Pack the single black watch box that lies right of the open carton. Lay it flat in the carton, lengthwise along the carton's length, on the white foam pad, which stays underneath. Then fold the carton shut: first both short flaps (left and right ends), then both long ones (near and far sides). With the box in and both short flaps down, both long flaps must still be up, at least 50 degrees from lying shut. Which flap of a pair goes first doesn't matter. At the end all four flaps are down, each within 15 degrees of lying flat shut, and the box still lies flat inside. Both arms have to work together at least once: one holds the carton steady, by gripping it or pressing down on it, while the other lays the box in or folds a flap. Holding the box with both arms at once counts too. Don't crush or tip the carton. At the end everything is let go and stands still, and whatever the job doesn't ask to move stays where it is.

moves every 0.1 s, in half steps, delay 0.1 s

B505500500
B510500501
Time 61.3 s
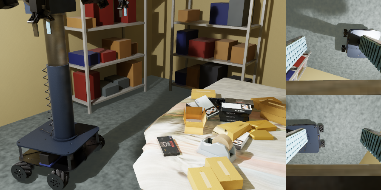C520 R376560610501600500464500407086 L460559845500600502470501405085 E500552

B515500502
B518499502
B519499502
B519499502
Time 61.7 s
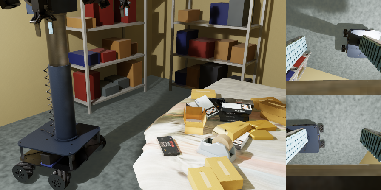C520 R380560609501600500465500406086 L464559844500600502470501405085 E500552

B519499502
B518499502
B518498502
B518498503
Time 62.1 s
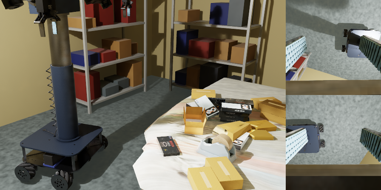C520 R386560607501600500465500406086 L468559842500600502471501404085 E500552

B519498503
B519498503
B519499502
B519499502
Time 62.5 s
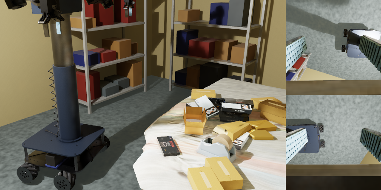C520 R391560606501600500465500406086 L472559841500600502471501404085 E500552

B519499502
B519498502
B519498503
B519498503
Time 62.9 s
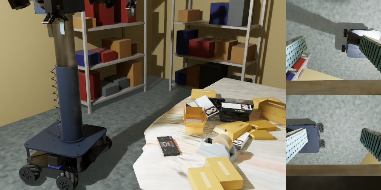C520 R396560604501600500466500406086 L477559840500600502471501404085 E500552

B519498502
B518499502
B518499502
B518499502
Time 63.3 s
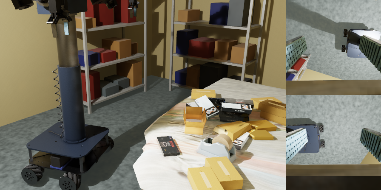C520 R401560602501600500466500406086 L481559838500600502472501404085 E500552

B519498503
B519498503
B519498503
B519498502
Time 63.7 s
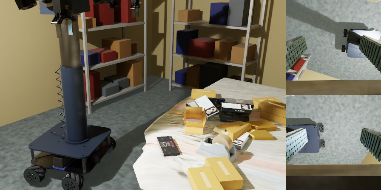C520 R407560600501600500467500406086 L485559837499600502472501404085 E500552

B519499502
B519499502
B519499502
B519499503
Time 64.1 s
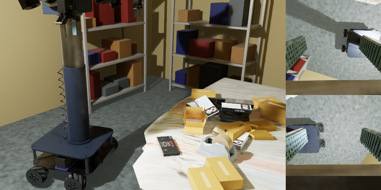C520 R412560599501600500467500406086 L490559836499600502473501404085 E500552

B518499503
B518498502
B518498502
B519498502
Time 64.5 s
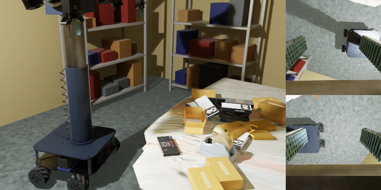C520 R418560597501600500467500405086 L494559834499600502473501404085 E500552

B519498502
B519499503
B519499503
B519499502
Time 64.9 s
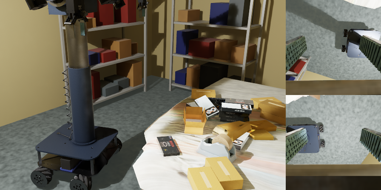C520 R423560596501600500468500405086 L498559833499600502474501404085 E500552

B519499502
B519499502
B518499502
B518499503
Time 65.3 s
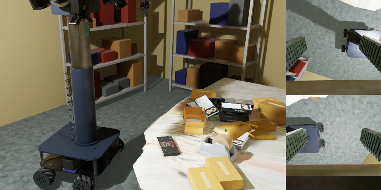C520 R428560594501600500468500405086 L503559832499600502474501403085 E500552

B518499503
B519499503
B519499502
B519499502
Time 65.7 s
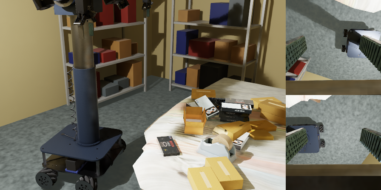C520 R434560593501600500469500405086 L507559831499600502474501403085 E500552

B519499502
B519499502
B519499502
B519499502
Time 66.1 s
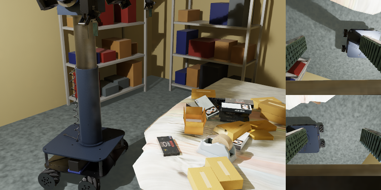C520 R439560591501600500469500405086 L511559829499600502475501403085 E500552

B519499503
B518499503
B518499503
B518499502
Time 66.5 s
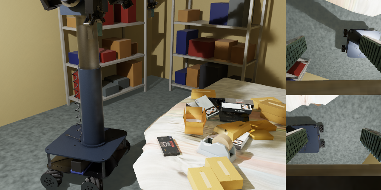C520 R445560590501600500469500405086 L516559828499600502475501403085 E500552

B519499502
B519499502
B519499502
B519499503
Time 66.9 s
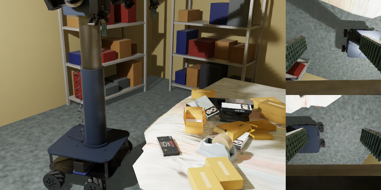C520 R450560588501600500470500405086 L520559827499600502476501403085 E500552

B519499503
B519499502
B519499502
B518499502
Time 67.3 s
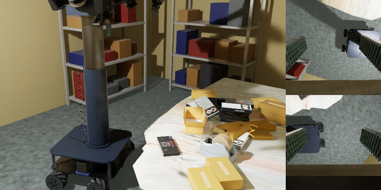C520 R455560586501600500470500405086 L524559826499600502476501403085 E500552

B518499502
B518499503
B519499503
B519500503
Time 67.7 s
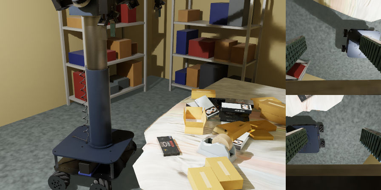C520 R460560585501600500471500404086 L529559825499600502476501403085 E500552

B519500502
B519500502
B519500502
B519500502
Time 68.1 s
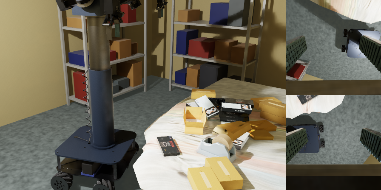C520 R466560584501600500471500404086 L533559823499600502477501403085 E500552

B519500503
B519500503
B519500503
B519500502
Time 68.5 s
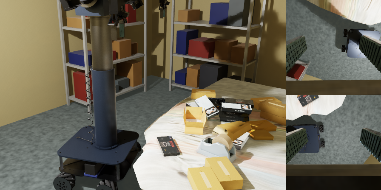C520 R471560582501600500472500404086 L537559822499600502477501403085 E500552

B519500502
B519500502
B518500502
B518500503
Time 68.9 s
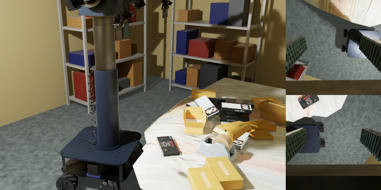C520 R477560581501600500472500404086 L542559821499600502478501403085 E500552

B518500502
B519500502
B519500503
B519500503
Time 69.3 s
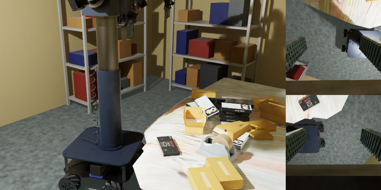C520 R482560579501600500472500404086 L546559820499600502478501402085 E500552

B514500502
B509500501
hold
hold
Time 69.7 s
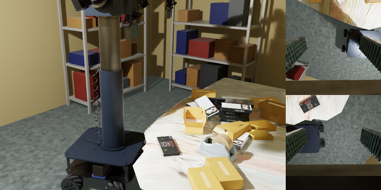C520 R486560579501600500473500404086 L549559820499600502478501402085 E500552

hold
hold
R505514503502498499500 L498514484498500501500
R510526506 L496526470496498499500
R519552509505494497495 L493548442491496498500
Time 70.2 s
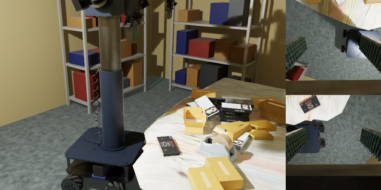C520 R487563579501600501473501404086 L549561816500600500479500402085 E500552

R526574514507492496495 L490568416489496497500
R529582515507492496493 L487578404487496497493
R531586516509490495500 L486582402485494500493
R531590516510492497500 L488582400485494500492
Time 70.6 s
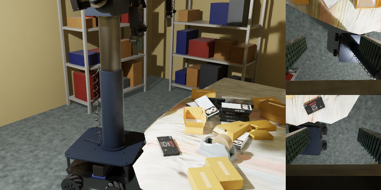C520 R494580583505600507481508402079 L547577797502599490484491402079 E500552

R530588519508490498500 L488582400487496497500
R530588519507490496494 L487582398488498501500
R517554510505496497494 L489552443493498496500
R515552510506494498500 L489550443494498500500
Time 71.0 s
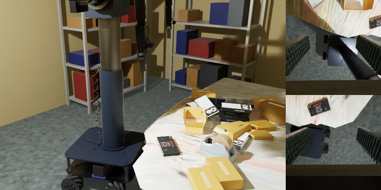C520 R500595585507599512486513402071 L545592778501598483486483402077 E500552

R517542508503494497500 L494540456493498498500
R501514504 L494512487494500493500
R515540508504496499500 L494540456493496498494
R515538508 L492536456492496492494
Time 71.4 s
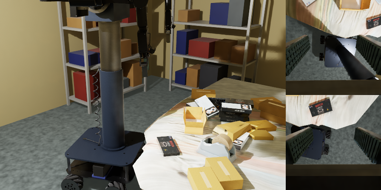C520 R503603587508599515490516402071 L545599769503598478489479403076 E500552

R517554510505496497500 L491550442493498496495
R514540507503496497500 L492536456492496492500
R519554509506494498496 L489550443491498496500
R515538508504496499500 L491536459490496492500
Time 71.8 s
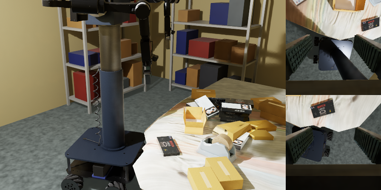C520 R507612588509598519494520402070 L544608758505596474491474404070 E500552

R517552510503496497500 L489550443489498490500
R529576515507490496500 L487572412485494490496
R530586519510490497500 L479578400484494494500
R530584519509492495495 L481576397484496496494
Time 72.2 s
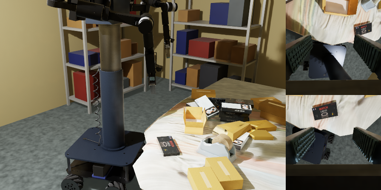C520 R513627591511596524501524403066 L541622741510593465493466406068 E500552

R530586521509490495495 L485580398484496496500
R530586521509490495493 L483582397485496498495
R530586521509492495500 L483582397487496497500
R530586521510490497500 L480580396487498497495
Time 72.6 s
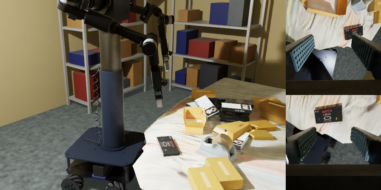C520 R520645595513594531509530405058 L539640720514589456497456410062 E500552

R530588521510490497500 L482580395485498498500
R530584521509492495494 L483580397485496498495
R528582521509492495494 L481580397487496497500
R526578520507492496493 L481578397487496497495
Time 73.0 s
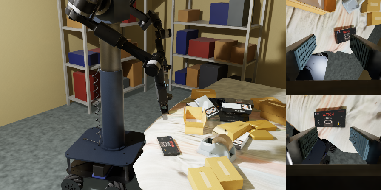C520 R527663598513591538517536408051 L537657698518583447499447415056 E500552

R526576520507492496500 L481578397485496498500
R524568519506494498500 L484576407487496499495
R519562516504496501500 L485572413487496499500
R518556514 L488564425491498498500
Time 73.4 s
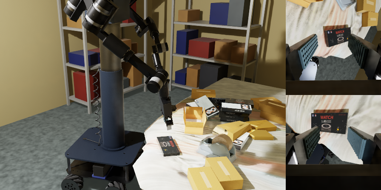C520 R532678601513590542523539411049 L535674678521577440501438421052 E500552

R516552514 L487558437496500499500
R512548513 L488552447
R510546508 L490548453
R511544511 L491546457
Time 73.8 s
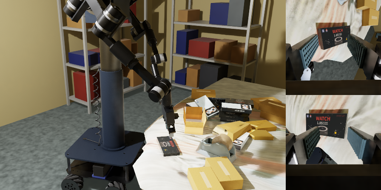C520 R535689602513590543523539411049 L533687667522576439501437422051 E500552

R510542508 L491546459
R510542508 L491546459
R511542511 L491546459
R511540518 L491544459497494505500
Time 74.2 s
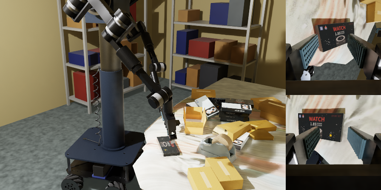C520 R537698604512590543523539411049 L532697659522576439498438422051 E500552

R508544508 L492546461497496503500
R507532504 L499540471
R505522503 L502534477
R501510498 L502520483
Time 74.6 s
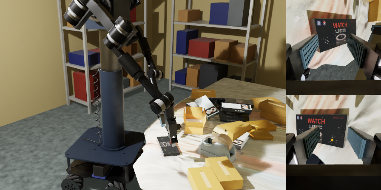C520 R539704606512589544522540411049 L531704655521575437502435424051 E500552

R500506492 L502510491
R500504494 L501504498
hold
hold
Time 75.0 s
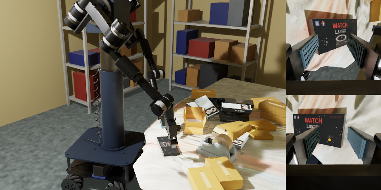C520 R538705605512589543522540411049 L531705653522576438501437423051 E500552

hold
R501506502 L502506499
R499512502 L502512499
R498524507 L499524498
R498534509 L499532496
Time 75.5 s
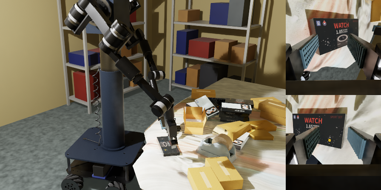C520 R538707606512589543523540411049 L531707653522576438501437423051 E500552

R498538509501502498500 L500536494
R498540509 L500536494
R497538503 L501536496
R499534502 L501534498
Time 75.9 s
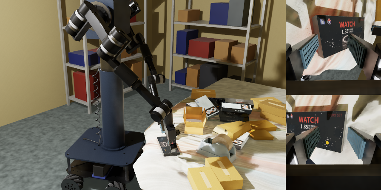C520 R538714608514589544522540411049 L531714652522576438501437423051 E500552

R501532502 L499530496
R501528504 L499528496
R499518504 L500518494
R497512505 L502510493
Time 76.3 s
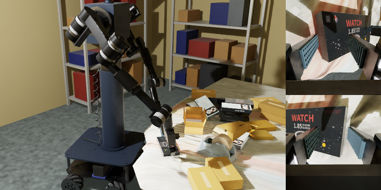C520 R538720609514589544522540411049 L531719651522576438501437423051 E500552

R498504509 L501504489
R499500513 L501500487
R499500511 L500496485
R497498511 L500494485
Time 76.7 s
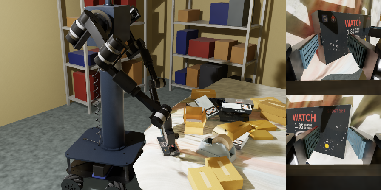C520 R538720611514589543522540411049 L531719649522576439501437422051 E500552

R498498507 L502496491
R499500504 L500496494
R499500504 L500496494
R499500504 L501496496
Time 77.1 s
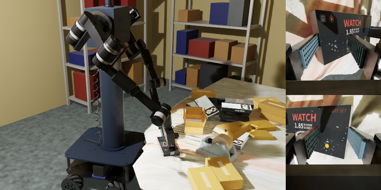C520 R538719611514589542522539411049 L532719649522576439501438422051 E500552

R499500504 L499498496
R499500504 L499498496
R499500504 L499498496
R499500504 L499498496
R499500504 L499498496
R499500504 L499498496
R499494504 L499490496
R497486505 L498482494
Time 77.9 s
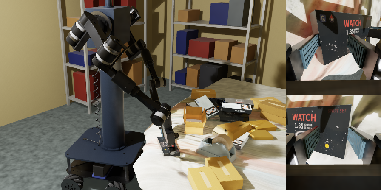C520 R538719611514589542522539411049 L532718649522576439501438422051 E500552

R500470506 L501466498500502500500
R503454510 L505452503
R508440514500502500500 L516440512502504499500
R512430522500504500500 L521432517504504499500
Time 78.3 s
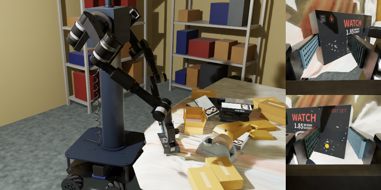C520 R538710612515590542521539410049 L533709650521577440501439421052 E500552

R513426527500504500500 L524426519504504501500
R516426529500504500500 L525426524504506501500
R517430535502504499500 L528428528504504501500
R520434538502504499500 L530434529504504501500
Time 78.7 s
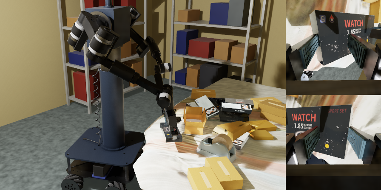C520 R542694618516590541517539409050 L538694656518580443498442418052 E500552

R524446545500506500500 L534448536506506500500
R530458552500506500500 L540458541506506500500
R535470561502506499500 L544472550506504500500
R538480566502506499500 L550482557506504500500
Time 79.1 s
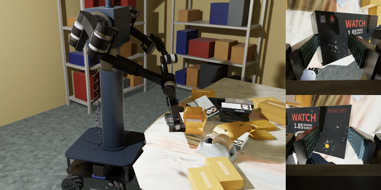C520 R548685628519590540512539409050 L547685665516583447495447415052 E500552

R542490574500506500500 L553490560506506500500
R545494577500506500500 L556498564506506500500
R546498579502506499500 L557502566506506500500
R546500581502506499500 L557502568506506500500
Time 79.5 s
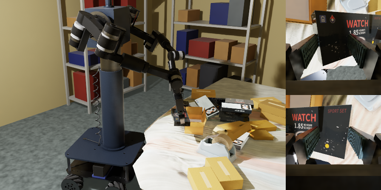C520 R558684642521590539507539408050 L558685680513586451490452413052 E500552

R546500581502506499500 L557502568506506500500
R544498581502506499500 L557502566508504500500
R545498583500506500500 L557502566508504500500
R546498581500508500500 L555502566506506498500
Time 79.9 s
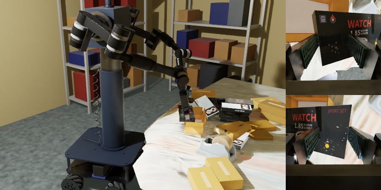C520 R568685658523590538501539408050 L571685695510589456486458410052 E500552

R547498583502508499500 L557502566506506498500
R547500583502506499500 L557502566508506500500
R543500577502506499500 L552502565508506500500
R540498574500506500500 L549502561506504500500
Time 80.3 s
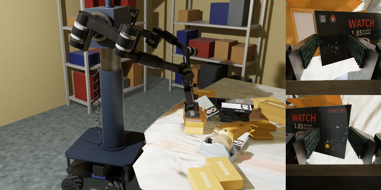C520 R578685673525590537496539408050 L583686710509592461481464409052 E500552

R530498558500504500500 L536502542504502499500
R519498540502504499500 L523502525502502499500
R508498521 L509500510
R501498510
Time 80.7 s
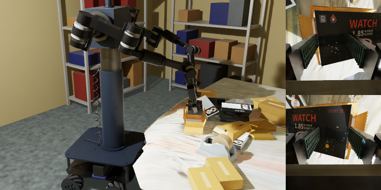C520 R583685681526590536494539408050 L589686718509593464480466408052 E500552

R500500506 L497498495
R500500506 L498498494
R501498504 L498500494
R499498504 L498500494
R500498506 L497498495
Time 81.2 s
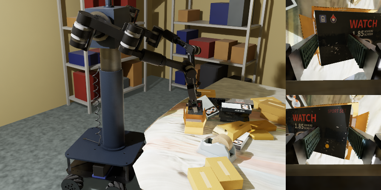C520 R583685681526590536494539408050 L589686718509593464479466408052 E500552

R500500506 L497498495
R500498506 L497500495
R499504504 L497502495
R499508504 L497504495
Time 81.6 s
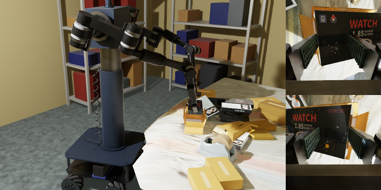C520 R583685681526590536494539408050 L589686718509593464480466408052 E500552

R497518505 L494516493
R495526505500498500500 L492526494
R495536505 L492536494500498500500
R498544507 L495544495
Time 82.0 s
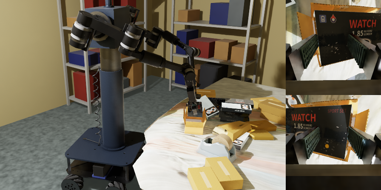C520 R582691681526590536495538408050 L588692717509593464480466408052 E500552

R498550507 L495552495
R498556507 L495556495
R497546511 L497546495
R498538507 L497538497
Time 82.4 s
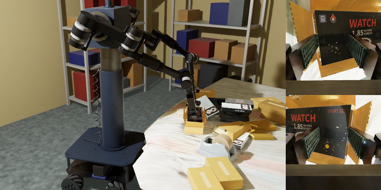C520 R582702681526590536495538408050 L587703718509593464481466408052 E500552

R500532506 L499532496
R500526506 L497526497
R498518509 L497518495
R500514506 L499516496
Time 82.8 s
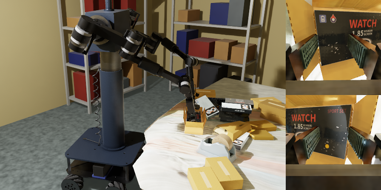C520 R582708681526590536495538408050 L587708718509593464481466408052 E500552

R501506502 L499508498
R499504498 L499504502
R498506492 L501504510
R498506486 L502504514
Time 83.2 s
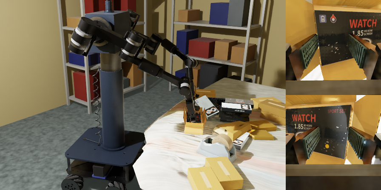C520 R582708681526589537495539408050 L587709718509593463480466408052 E500552

R498504486 L503502512
R499498490 L502498508
R499480490 L500480508
R498462486 L501462512
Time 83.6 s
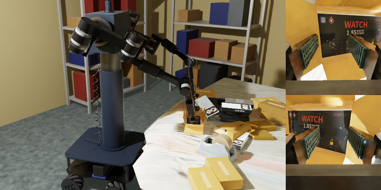C520 R581707680525589538494540409050 L587707720508593463480465408052 E500552

R500444477 L506444515
R500434477 L504432515
R498448486 L503448512
R501468487 L504468509
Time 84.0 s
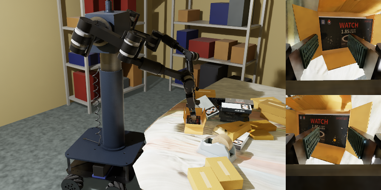C520 R581694677526589537495540408050 L588695722509592463480465408052 E500552

R500486494 L502486506
R501496498
hold
hold
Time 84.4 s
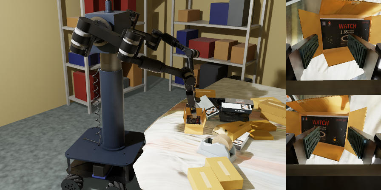C520 R581692676526589537495540408050 L588693723509593463480465408052 E500552

R499504488502500499491 L503502512499500498491
R498504476502498499491 L507504525499500498491
R495508450502500501475 L511506551501500496472
R493512427504500501483 L516510570501498496480
R491520428504500499476 L516518570501498496473
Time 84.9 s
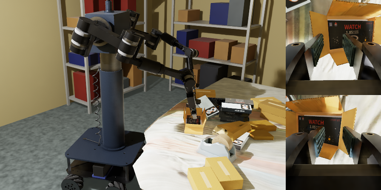C520 R580694666526588539496542409015 L590694733511592463479466408017 E500552

R494526431502502499492 L516526568500498494489
R495542458502500501488 L509544541501500496487
R499554482 L505558519
R498554501 L499558502
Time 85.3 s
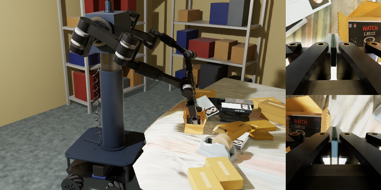C520 R579702656525588541496543410000 L593703742514592464478467408000 E500552

R498552509 L497556495
R501532518 L496532485
R503512528 L494510477
R504494532 L496492470
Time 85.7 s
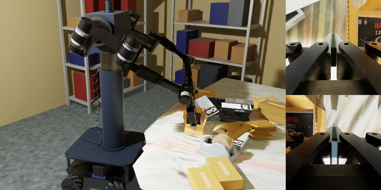C520 R579709660525588541496543410000 L591710739514592464478467408000 E500552

R505484536 L495482466
R506480538 L496476462
R506476538 L498476459
R505482544 L504480451
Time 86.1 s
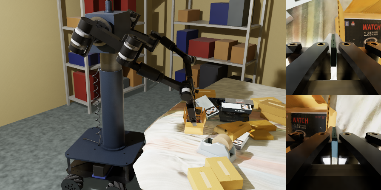C520 R580705667525588541495543410000 L591706731514592464478467408000 E500552

R504488547502500499500 L507486447
R501498551 L510496444
R501506549504498499500 L514506443
R500514548 L513514449
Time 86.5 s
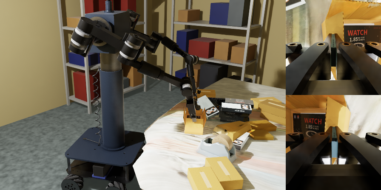C520 R581704678526587542497545411000 L594705721514592464479467408000 E500552

R501522543 L511520454
R502524532 L505524465
R497522530 L502524475
R500524515 L502524485
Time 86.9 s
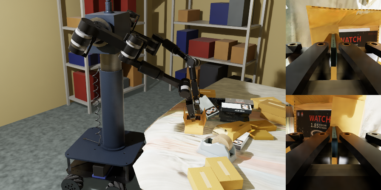C520 R581709684526587543497545411000 L596709713514592464478467408000 E500552

R500520508502500499500 L500520492
R501514504 L499516498
R501508502 L499510498
R501504502 L499506498
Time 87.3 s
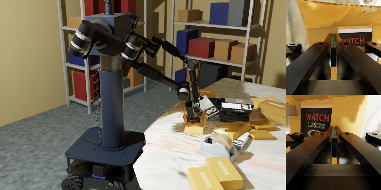C520 R581711686526586544497546411000 L596712712514592464478467408000 E500552

hold
hold
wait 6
L501506498
L501508498
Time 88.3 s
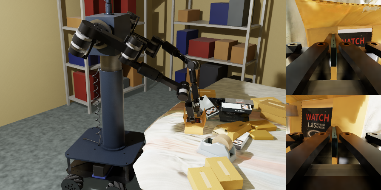C520 R581712686526586544497546411000 L596713712514592464478467408000 E500552

L499506498
hold
hold
hold
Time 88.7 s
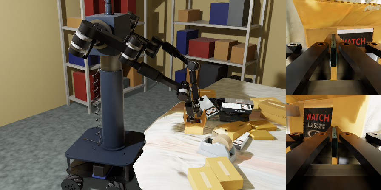C520 R581712686526586544497546411000 L596713712514592464478467408000 E500552

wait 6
R500486500
R500470500
R500442500498502499500
R501410502497498505500 L500508492
R497426497497498497500 L499510490
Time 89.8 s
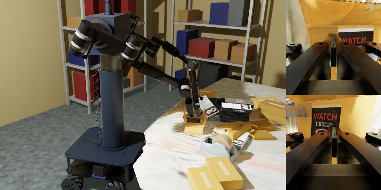C520 R581701687523587544496546411000 L596713712515592464478468408000 E500552

R485456490496504493500 L499504496
R459456500
R436468507496498499500 L498498499
R418488509
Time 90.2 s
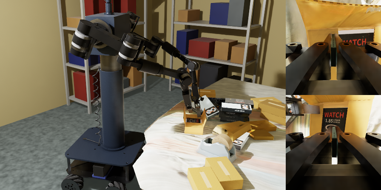C520 R573692689526587541496544410000 L596713712515592464478467408000 E500552

R420508517496500501500
R434526509
R464542505
R490552503
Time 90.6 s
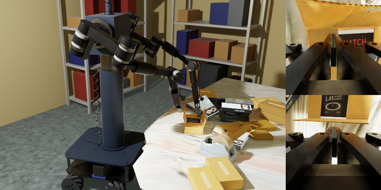C520 R559697691526588540496542409000 L596713712515592464478467408000 E500552

R520538497498500501500
R542522493 L500500500
R554508494
R562504492 L498498501
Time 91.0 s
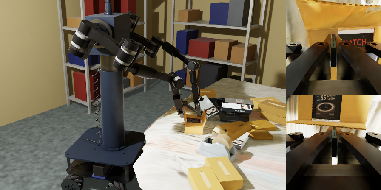C520 R567704689526589539496541409000 L596713712515592464478467408000 E500552

R557508495498502501500
R549516497
R538520504
R530524503
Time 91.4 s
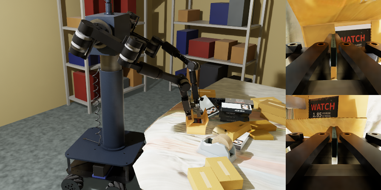C520 R578707687526589537496540408000 L596713712514592464478467408000 E500552

R516522504 L500500500
R506520507
R503514503
R500508500
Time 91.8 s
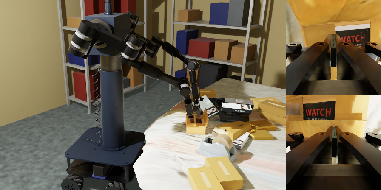C520 R581711687526589537495540408000 L596713712514592464478467408000 E500552

R499502502
hold
hold
hold
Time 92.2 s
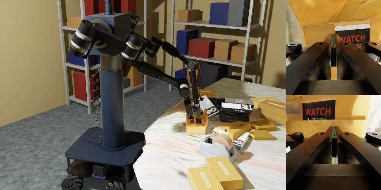C520 R580711687526589538495540409000 L596713712514592464478467408000 E500552

L500500500
R500502500
L500502500
hold
hold
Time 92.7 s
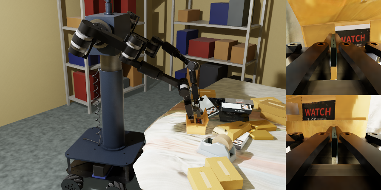C520 R581712688526589538495540409000 L596713712514592464479467408000 E500552

R502504501 L502498499
R503506503
R500504506
R501504502
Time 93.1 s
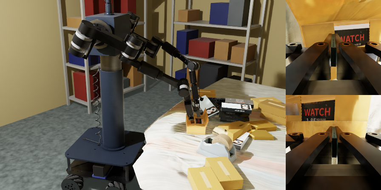C520 R581712688526589538495540408000 L596713711514592464478467408000 E500552

hold
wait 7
L498488501
L496474501
L499444502499500496500
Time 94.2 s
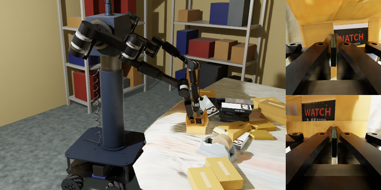C520 R581712688526589538495540409000 L595711711514592464478467408000 E500552

L499422502498500492500
L513426503497502490500
L525436500500500492500
L550458493499500490500
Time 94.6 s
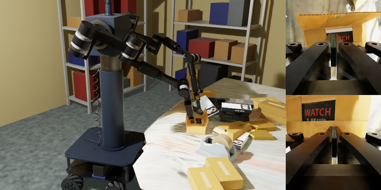C520 R581712688526589538495540409000 L598695712519591463477467408000 E500552

L573480487498500486500
L574502484497498488500
L568516484497500488500
L544534488498500492500
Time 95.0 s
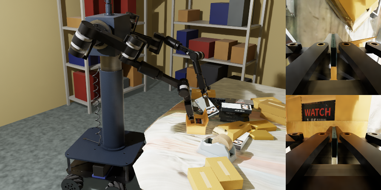C520 R581712688526589538495540409000 L614694709528588461473468409000 E500552

L518548491
L491544498
R500500500 L469534500499500498500
L451518503
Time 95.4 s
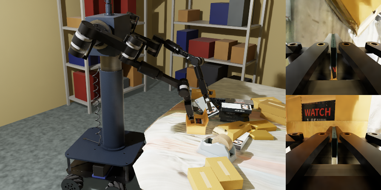C520 R581712688526589538495540409000 L613702708530587461473468409000 E500552

L444504509
L443504511501502496500
L445508511
L451516509
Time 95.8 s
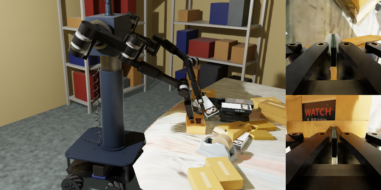C520 R581712688526589538495540409000 L601703709531587461472469409000 E500552

L455522508499500498500
L464524505
L474526505
L486524502
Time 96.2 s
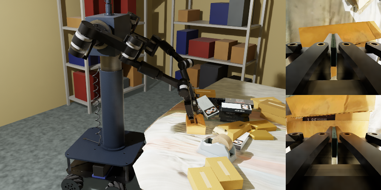C520 R581712688526589538495540409000 L593708710532586460472469409000 E500552

L492520500
L496514501
L498510501
L499506498
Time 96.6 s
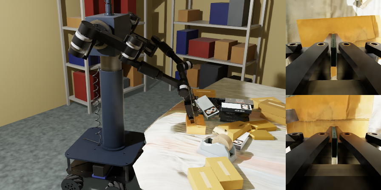C520 R581712688526589538495540409000 L592711711532586461472469409000 E500552

R500502500 L499502498
hold
hold
R500488500 L498486501
R500476500 L498474501
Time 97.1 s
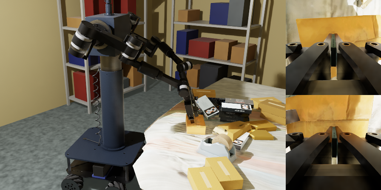C520 R580711689525589538495541409000 L591711711531586461472469409000 E500552

R500458492499500498514 L499452504499500498514
R498466486498498499508 L499466504499500498508
R498458486498498499508 L500458506499502498507
R490442486500500500519 L494444518500500500521
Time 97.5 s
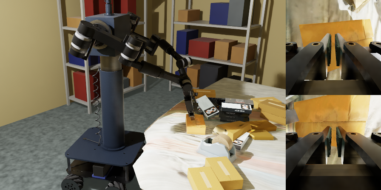C520 R579703688526589538495540409008 L591702711532586460471469409006 E500552

R487438481500500500519 L493438527500500500521
R486444471499500498540 L490442534500500500540
R483444469499498498529 L491444536500500500530
R483448467498500501540 L491448536502500499540
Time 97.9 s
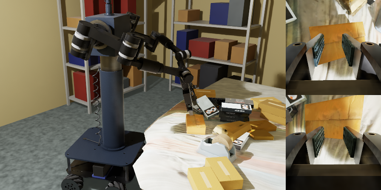C520 R576690683526589538495540409050 L589689717532586460471469410046 E500552

R486450471500500500526 L490450534500498500529
R490464480500500500526 L492464525500500500528
R494478485500502500513 L496476518500500500516
R496490493500500500507 L498490509500500500509
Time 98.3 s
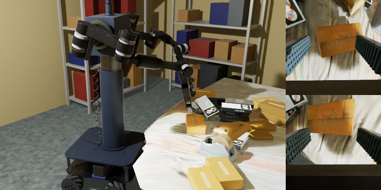C520 R573682679526589538495540409082 L587681723532586460471469409080 E500552

hold
hold
hold
hold
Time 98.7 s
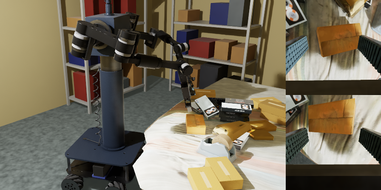C520 R573681679526589537495540408083 L587681723532586460472469409082 E500552

hold
hold
hold
hold
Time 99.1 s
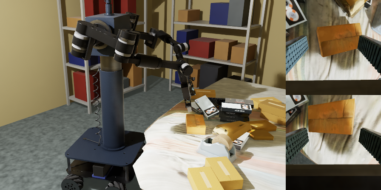C520 R573681678526589537495540408083 L587681723532586460471469409082 E500552

hold
hold
hold
hold
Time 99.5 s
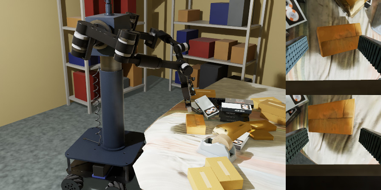C520 R573681678526589537495540408083 L587681723532586460471469409082 E500552

hold
hold
hold
hold
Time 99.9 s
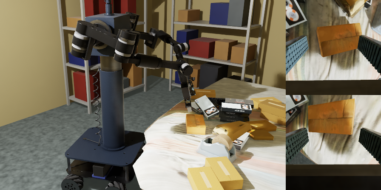C520 R573681678526589537495540408083 L587681723532586460471469409082 E500552

done
